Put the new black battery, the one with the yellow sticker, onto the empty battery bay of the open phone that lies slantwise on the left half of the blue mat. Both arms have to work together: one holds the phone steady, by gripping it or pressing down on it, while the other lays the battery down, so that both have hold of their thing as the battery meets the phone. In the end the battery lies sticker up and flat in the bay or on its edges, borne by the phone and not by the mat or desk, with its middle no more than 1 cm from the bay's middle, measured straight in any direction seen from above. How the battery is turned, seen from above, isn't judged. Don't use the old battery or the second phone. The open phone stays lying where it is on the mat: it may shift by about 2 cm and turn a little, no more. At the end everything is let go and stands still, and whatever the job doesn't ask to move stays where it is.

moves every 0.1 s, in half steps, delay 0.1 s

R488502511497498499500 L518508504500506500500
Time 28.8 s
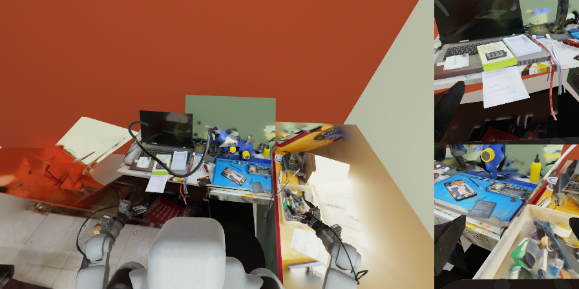C545 R605734382468528591594500533101e591741236 L405734390527526593596501472100e393745234

R477506520496494498500 L534514508498512501500
R452510541493488495500 L569530516497524502500e441472522
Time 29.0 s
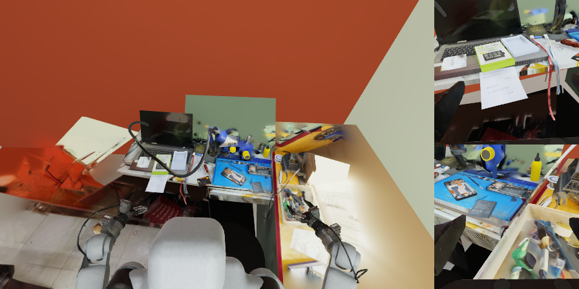C545 R603734383467529590594500535101e592741238 L408735391530527592595501468100e390744235

R438516556489484493500e562458536 L593538523498532504500e423466539
R424520569488480491500e577444551 L612554526493538504500
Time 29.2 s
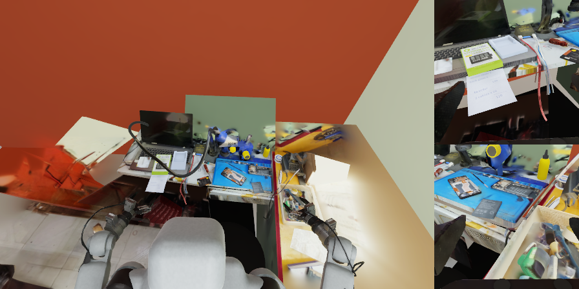C545 R597735389463533587592499539101e598737241 L417738393540527588591503458100e384741239

R420530571485480490500 L619556531493542504500
R420532573485480490460 L621552539495544503475
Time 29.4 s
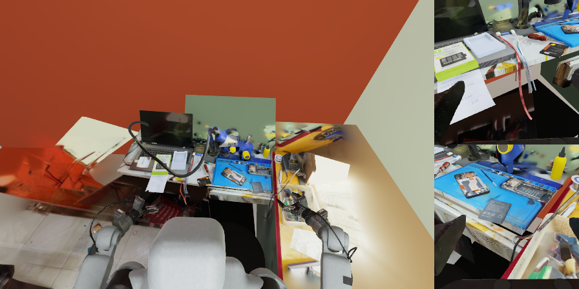C545 R589738396459539582589498546101e605732248 L429743396552530580584503445100e377740247

R421528575485480490460 L619552543495542503475
R426532576485480490468e575408600 L615550552495542503481e453494644
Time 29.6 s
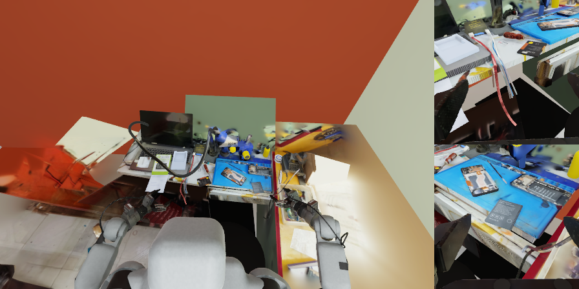C545 R581741404454544577585497552072e612726257 L442748400563532571574502433080e371739260

R429534577485480490488e569394610 L613548558496542505495e474500657
R435544576484480488500 L605548567496542505500
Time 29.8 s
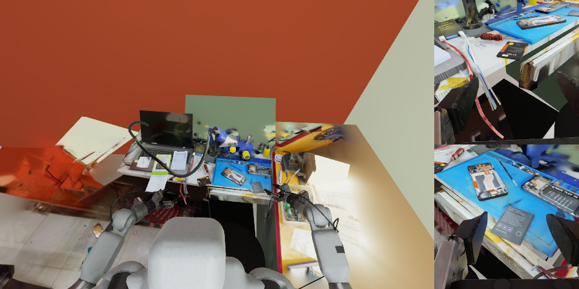C545 R573744412450549571581497558061e618718268 L453753405573534560563502423076e368740275

R436544578485480490500 L604544574496542505500
R438538581485482490500 L592536588496540505500
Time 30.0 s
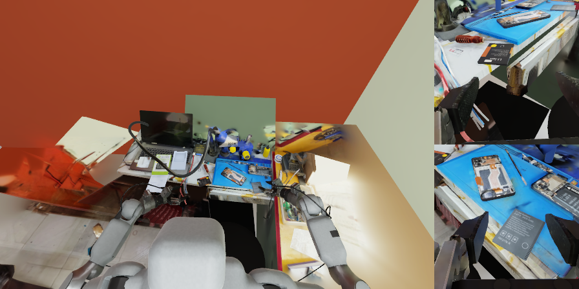C545 R568748417448554566578498563061e620715277 L461757410579535551553502416076e370741287

R439532583489482493500 L583530598495538503500
R453524571492484493500e470510609 L558520594497522502500
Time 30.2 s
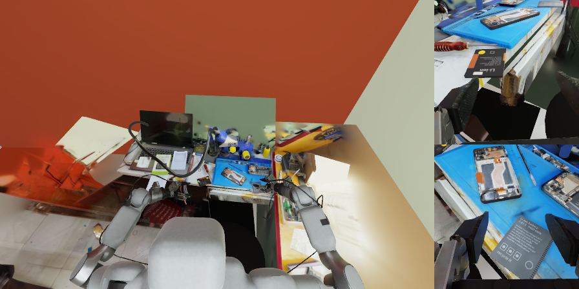C545 R560753426445560558572498570061e616720293 L473761420586537534537500407076e377743307

R466524558491490496500e476496587 L538516584
R483516539494494497500 L521512553
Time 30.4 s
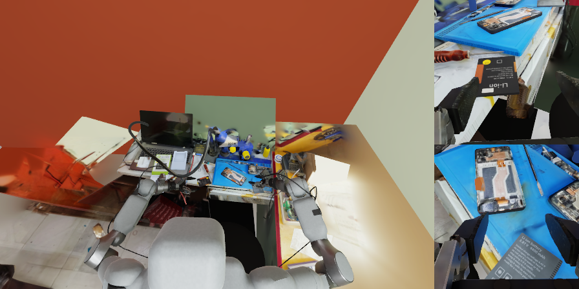C545 R556755432444563554569499573061e613721302 L477762428587538532534500406076e382743318

R491512524 L512508530
R500506512 L503504514
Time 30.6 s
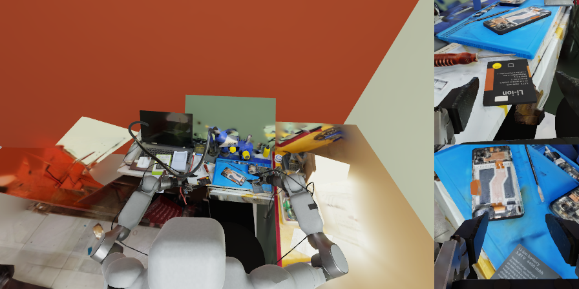C545 R555757434443564552568500574061e612720306 L479763431587538532535500406076e385743321

R499502503 L503502505
hold
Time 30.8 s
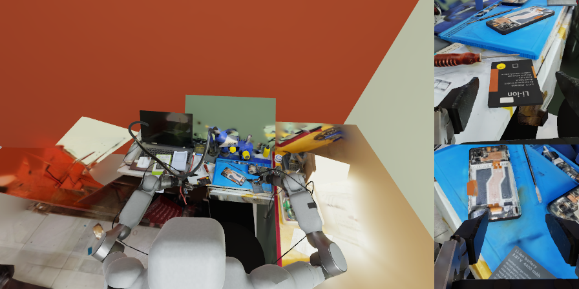C545 R555757435443564552568500573061e612720306 L479763432587538532535500406076e385743322

hold
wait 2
R492502507499498498460 L506502503
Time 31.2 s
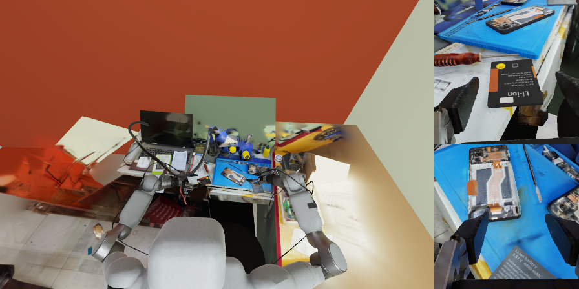C545 R555757435443564552568500573061e612720307 L479763432587538532535500406076e385743322

R484506512499498498460 L513504506
R475514517500500500460 L520508511
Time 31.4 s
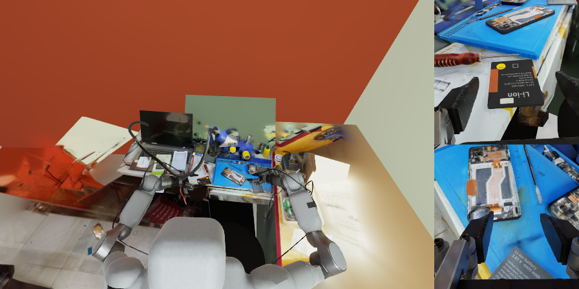C545 R553757436443564551567500574031e611721308 L480763433587538532534500406076e386743323

R476524518500502500469 L523514512
R480534514500500500480e492502514 L523520512
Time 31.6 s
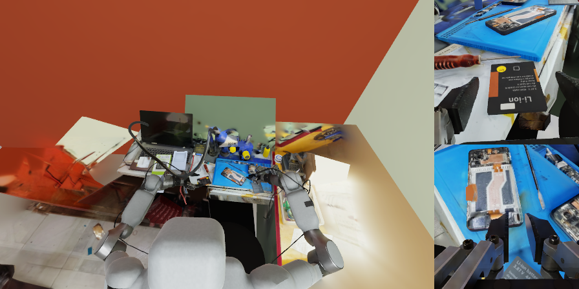C545 R550759438444564552568500574007e610722310 L482764434587538532534500406076e388743324

R485540511500500500493e497498511 L519526510
R497538506 L511524507
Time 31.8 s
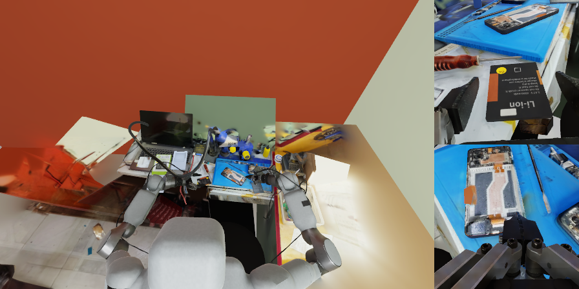C545 R549763439443564552567500574000e609722311 L485767435587538532534500406076e390744325

R498530504 L505522504
R498520501 L502514503
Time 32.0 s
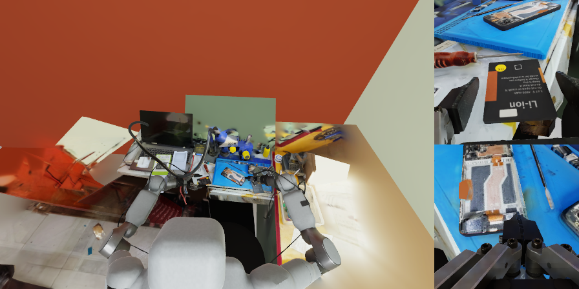C545 R548766439443564552567499574000e609722311 L485769435587538532534500406076e391744325

R500516500 L501510502
R502512499 L500506500500498500473
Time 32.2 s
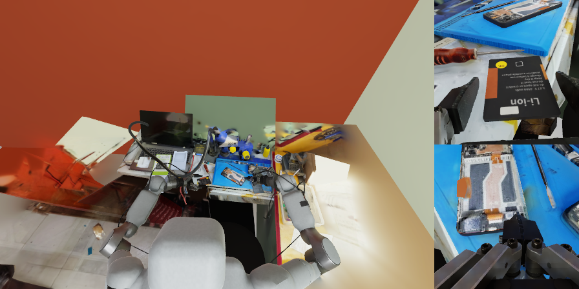C545 R548766440443563552567499574000e608723311 L485770435587538532534500406076e391744325

R502512499e504492502 L500504500500498500473
R502510496e504492502 L501506497500500500480
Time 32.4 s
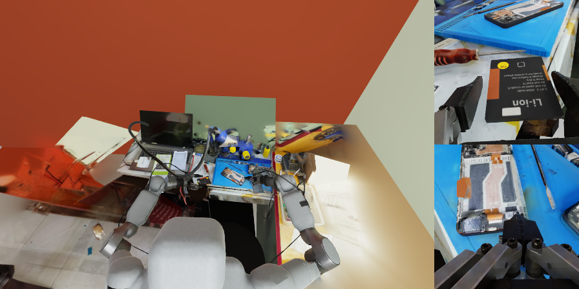C545 R548766440443563553567499574000e609722311 L486769436587537533535501406061e391745325

R504512495 L499506498498500501489
R504512495 L499506498498500501489
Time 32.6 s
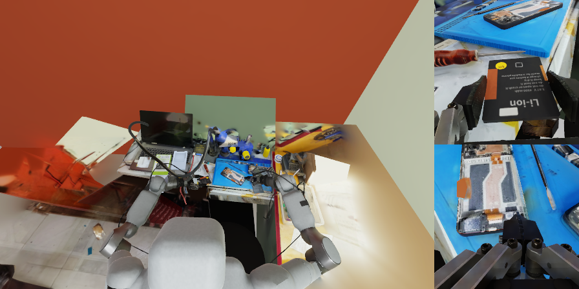C545 R548766440443563553567499574000e609722311 L486769436587537533535501406061e391745325

R502510496 L499506498498500501489
R503510498 L499506498
R502510496 L499506498
R502510496 L499504498
R502510496 L499504498
R503508498 L499504498
R503508498 L499504498
R503508498 L499504498
R503508498 L499504498
R502508496 L499504498
R502508496 L499504498
R503508498 L499504498
R503508498 L499504498
R502508496 L499504498
R502508496 L499488498502500495490
R503508498 L499472498504500491490
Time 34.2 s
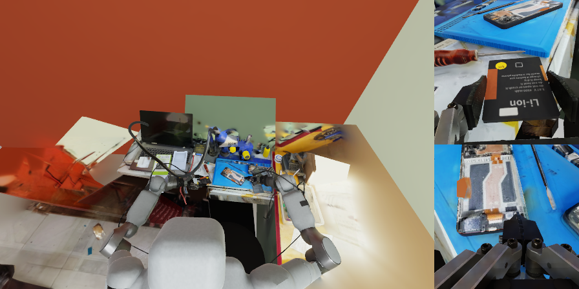C545 R548766440443563553567499574000e609722311 L486769435587537532535500406061e391745325

R503508498 L506460503507496484490
R503508498 L516450507510492478490
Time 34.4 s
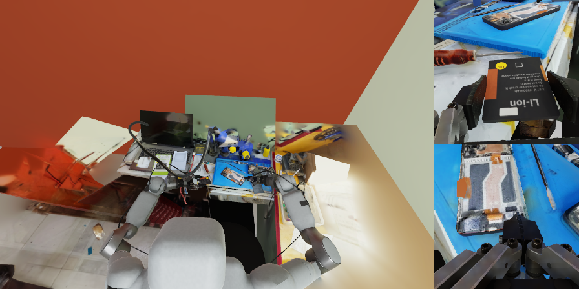C545 R548766440443563553567499574000e609722311 L486768435588533534536500407061e391746323

R503508498 L536452512510482481490
R503508498 L553462512508474486490
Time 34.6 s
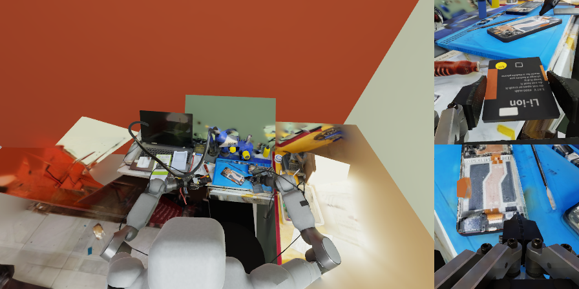C545 R548766440443563553567499574000e609722311 L488765437588527540542499409061e393749320

R503508498 L581466509507466492490
R503508498 L596474512505458497490
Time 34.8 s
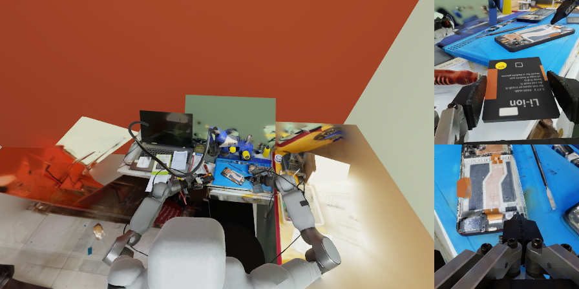C545 R548766440443563553567499574000e609722311 L494765439582525552554500416061e398754316

R503508498 L620474508503452498490
R503508498 L629476509501448497490
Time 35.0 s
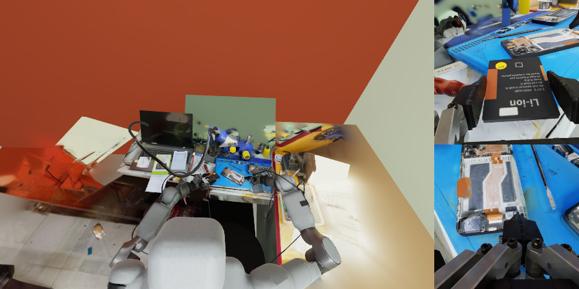C545 R548766440443563553567499574000e609722311 L504765442570526567569501427061e408760312

R503508498 L629478505494452501490
R503508498 L619480506486454508490
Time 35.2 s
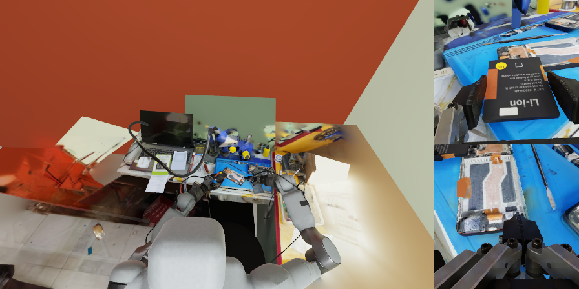C545 R548766440443563553567499574000e609722311 L516765442556529578581501441061e424764310

R503508498 L595478510487460505490e604486549
R503508498 L587480508491470500490e534456596
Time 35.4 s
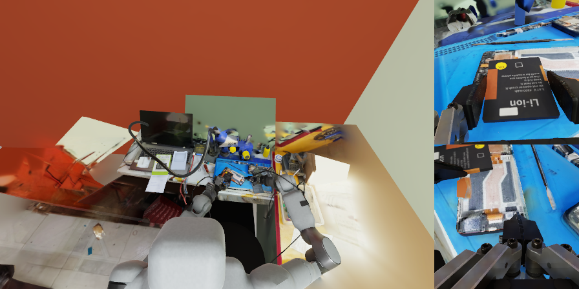C545 R548766440443563553567499574000e609722311 L527764442543536583589498455061e435764314

R503508498 L552486514498478505490
R503508498 L543482510502486503490
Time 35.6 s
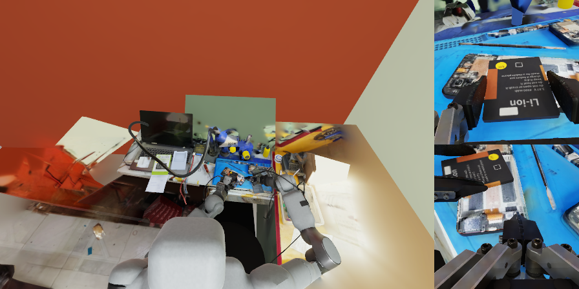C545 R548766440443563553567499574000e609722311 L531764444534538586593500463061e437760322

R503508498 L522486506502494499490e498474545
R503508498 L508484507
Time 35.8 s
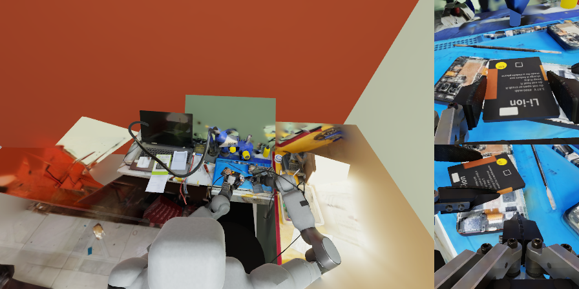C545 R548766440443563553567499574000e609722311 L535764443532539586594500465061e437758326

R503508498 L498486508
R502508496 L498486505
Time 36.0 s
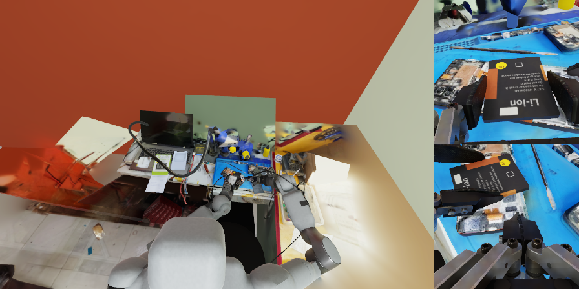C545 R548766440443563553567499574000e609722311 L534765444532539586594501465061e437757327

R503508498 L498486505
R503508498 L498484505
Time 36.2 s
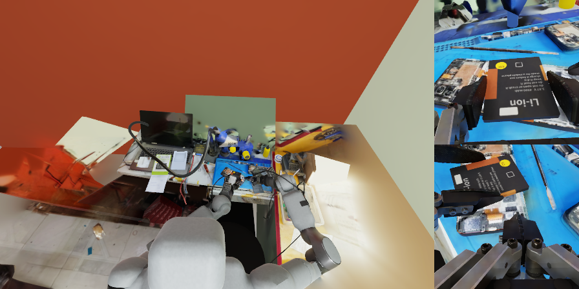C545 R548766440443563553567499574000e609722311 L534764444532539587594501465061e437757327

R503508498 L499488503
R503508498 L499492503
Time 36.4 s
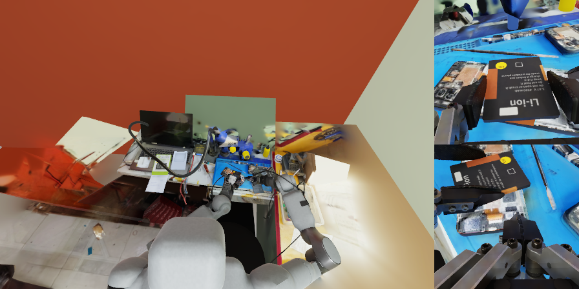C545 R548766440443563553567499574000e609722311 L534763444532538587594500465061e437757328

R503508498 L499496503
R503508498
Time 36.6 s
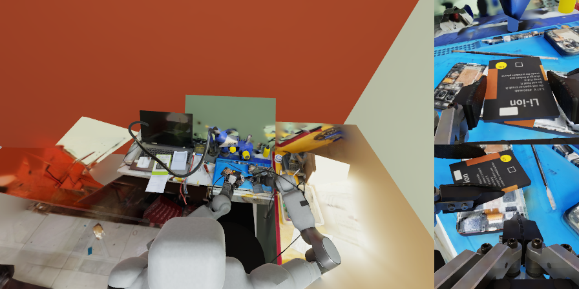C545 R548766440443563553567499574000e609722311 L534763444532538587594500465061e437757328

R503508498
R503508498
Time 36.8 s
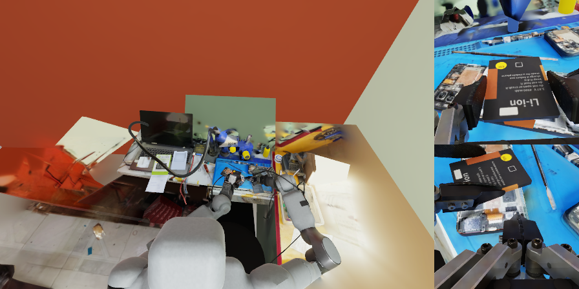C545 R548766440443563553567499574000e609722311 L534763444532538587594500466061e437756328

R503508498
R503508498 L498506501497500502490
R503508498 L496514500493500504490
R503508498 L497514499493500504490
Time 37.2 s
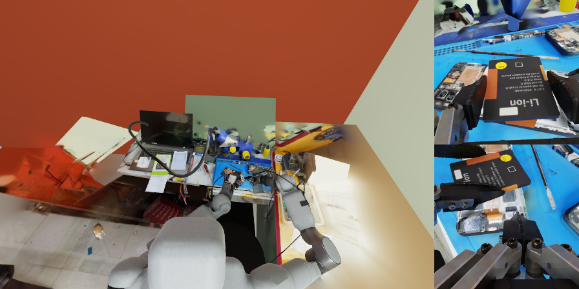C545 R548766440443563553567499574000e609722311 L534764445531540586594500466061e437756328

R503508498 L500512500e478480531
R503508498 L502508499e471474537
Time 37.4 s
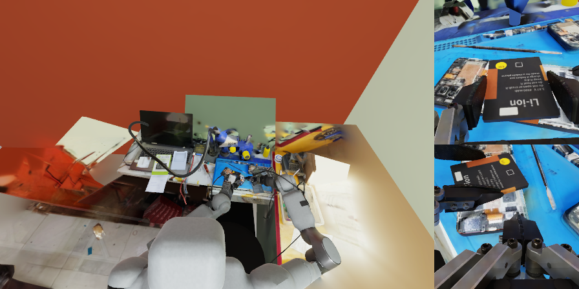C545 R548766440443563553567499574000e609722311 L534765444531542585594499466061e436755330

R503508498 L500506500
R503508498 L503506498
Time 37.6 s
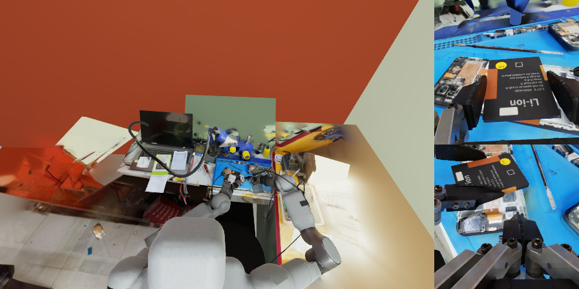C545 R548766440443563553567499574000e609722311 L533765445531541586594500466061e434753332

R503508498 L503506498e495494507
R502508496 L501506497e495494507
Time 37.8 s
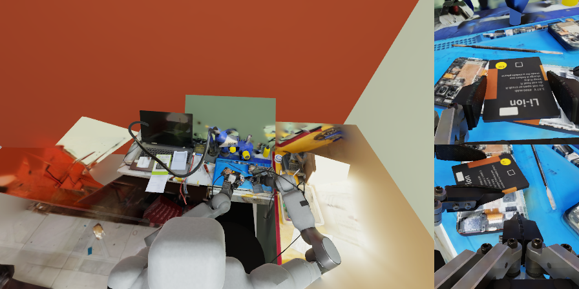C545 R548766440443563553567499574000e609722311 L534765445531541586594500466061e433753333

R503508498 L501506497
R503508498 L501506497
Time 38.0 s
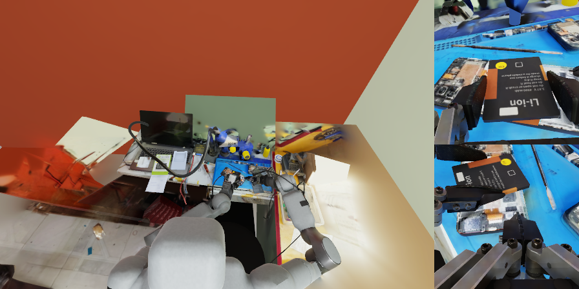C545 R548766440443563553567499574000e609722311 L534765445531541586594500466061e433752334

R503508498 L501504497
R503508498 L501504497
R503508498 L501504497
R503508498 L502504499
R503508498
R503508498
R503508498
R503508498
R503508498
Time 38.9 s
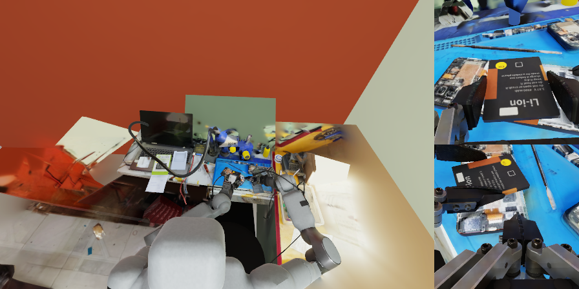C545 R548766440443563552567499574000e609722311 L534765445531541586594501466061e433752334

R503508498 L499500498500500500514
R503508498 L499496498500500500513
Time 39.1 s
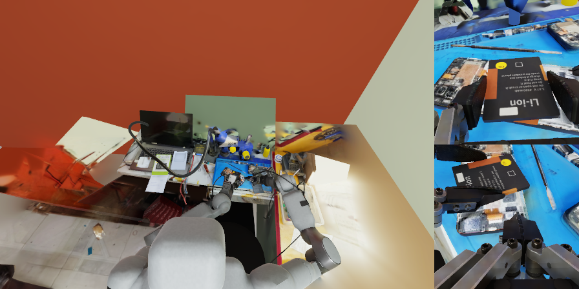C545 R548766440443563552567499574000e609722311 L534766444531542585594500465062e433752334

R503508498 L498490501500498500510e484480525
R503508498 L500484504e480472534
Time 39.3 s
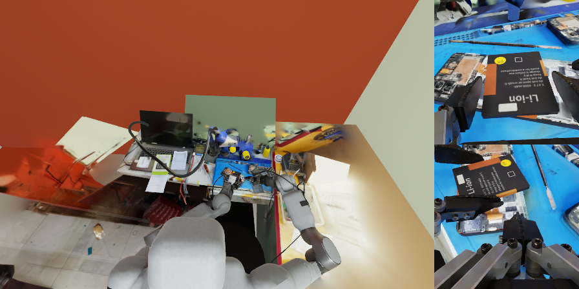C545 R548766440443563552567499574000e609722311 L534767444531543585594499466071e432751335

R506498494 L498474501
R508490493e514476497 L496466498
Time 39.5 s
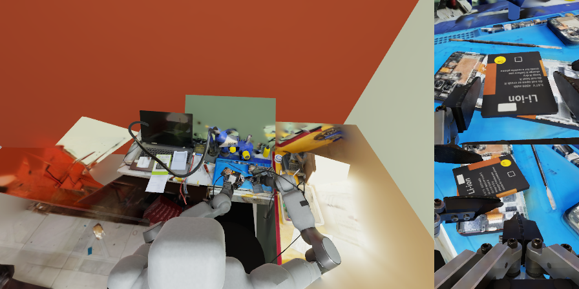C545 R548766440443563552567499574000e609721311 L534766444530543585594500466072e430749337

R520472482e523466487 L489456481e469482518
R527454475 L480450465e454480517
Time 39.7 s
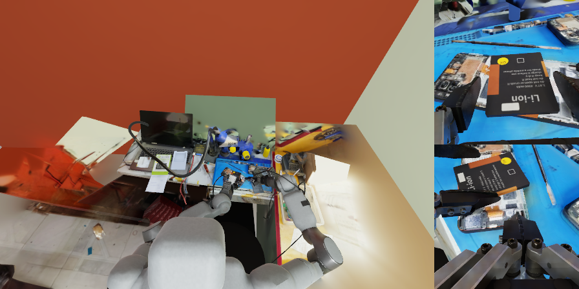C545 R550766437444565551568500574000e611719309 L533765442530544584594500467072e428748339

R533440472503498501540 L473450453506502499500
R533438470504498502540 L476458442505502497500
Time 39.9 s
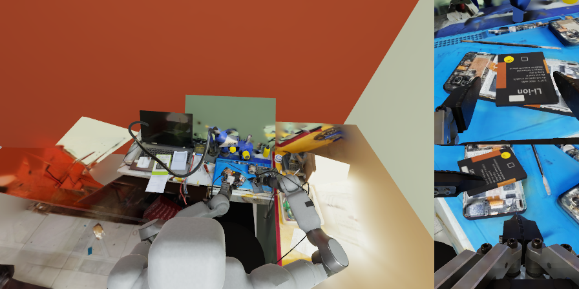C545 R553763435444565551568500574004e613716307 L530762439530544585594501467072e425747339

R527454478504500502540 L481474454
R514466488503500501533 L492480470e470482512
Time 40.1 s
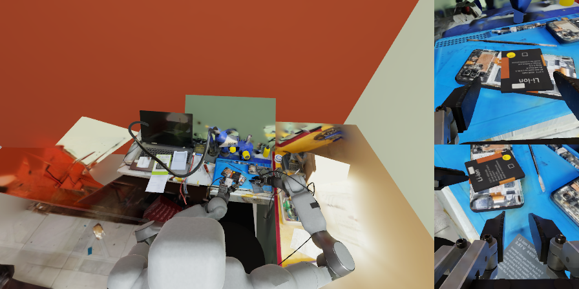C545 R558758431444565551568500573040e616713303 L527759432531543585594500466072e420747338

R500478496503498501520e509482495 L496482489e480476521
R497480502504498502511e506484499 L498478501
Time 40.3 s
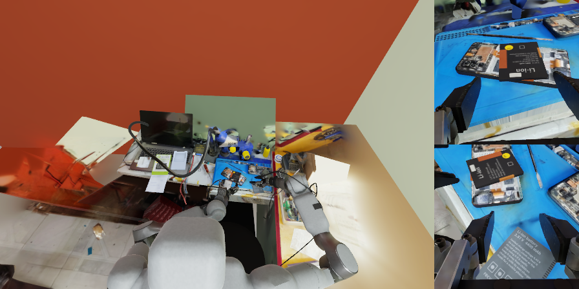C545 R558757430444565551568500574057e617712302 L526760431530543585594500466072e418746338

R496486505 L501482502
R496486505 L501484502
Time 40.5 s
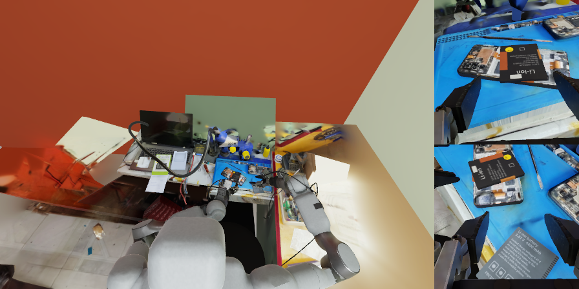C545 R558757430444565551567500574060e617711302 L526759431531543585594500466072e418746339

R497484506 L502484503
R497484506 L502484503
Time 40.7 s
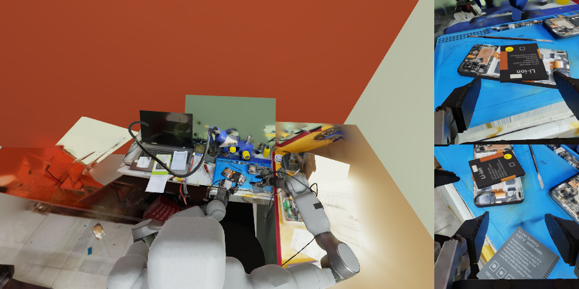C545 R558757430444565551567500574060e617711302 L526759431531543585594500466072e418746339

R498488504 L499486503
R499492503 L501490502
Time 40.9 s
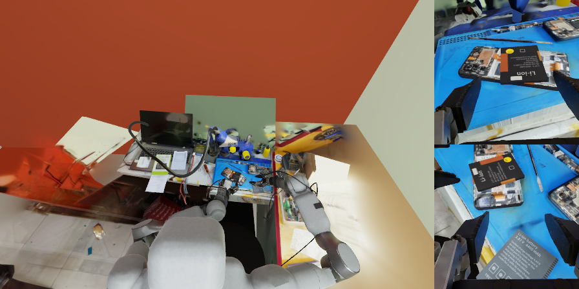C545 R558756430443564551567500574060e617711302 L527758431531542585594500466072e418745339

R499494503 L499494503
L499498503
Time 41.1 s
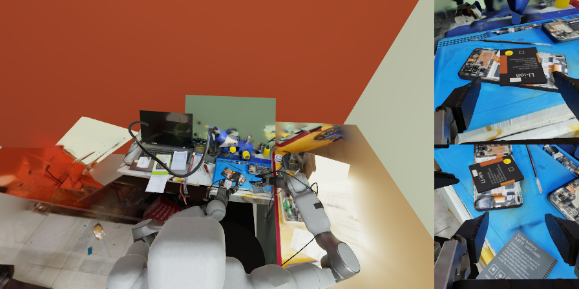C545 R558755431443564552567500574060e617711302 L527758431531542585594500466072e418745339

hold
hold
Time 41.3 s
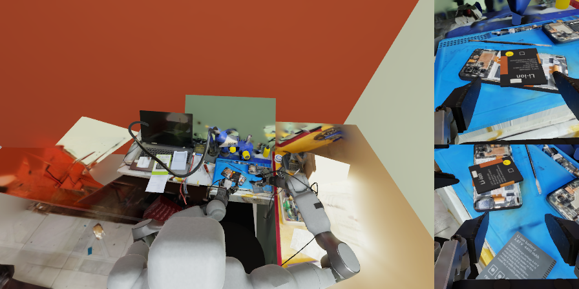C545 R558755431443564552567500574060e617711302 L527757431531542585594500466072e418745339

hold
hold
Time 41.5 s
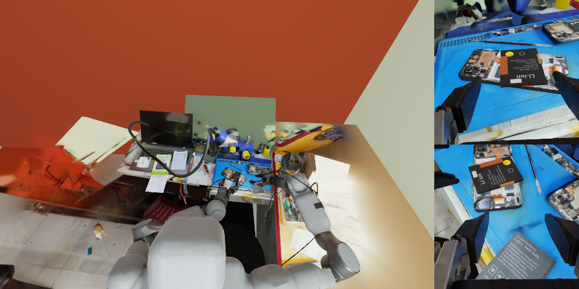C545 R558755431443564552567500574060e617711302 L527757431531542585594500466072e418745339

hold
hold
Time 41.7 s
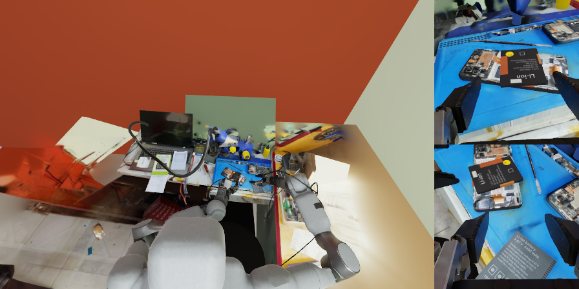C545 R558755431443564552567500574060e617711302 L527757431531542586594500466072e418745339

hold
hold
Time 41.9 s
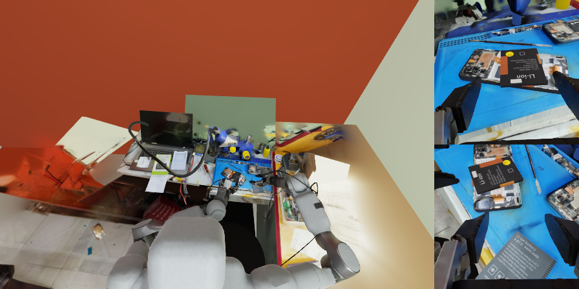C545 R558755431443564552567500574060e617711302 L527757431531542586594500466072e418745339

hold
hold
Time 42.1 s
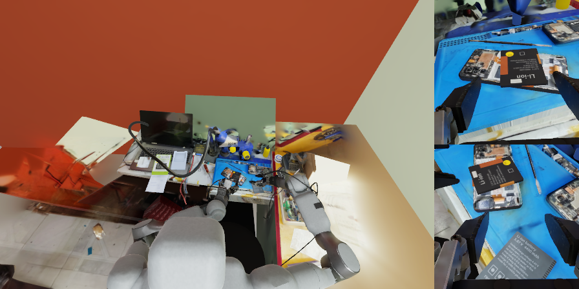C545 R558755431443564552567500574060e617711302 L527757431531542586594500466072e418745339

hold
hold
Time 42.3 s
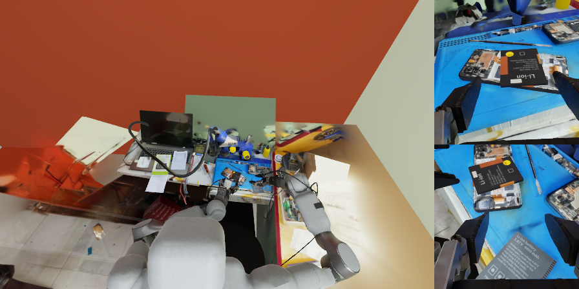C545 R558755431443564552567500574060e617711302 L527757431531542586594500466072e418745339

done
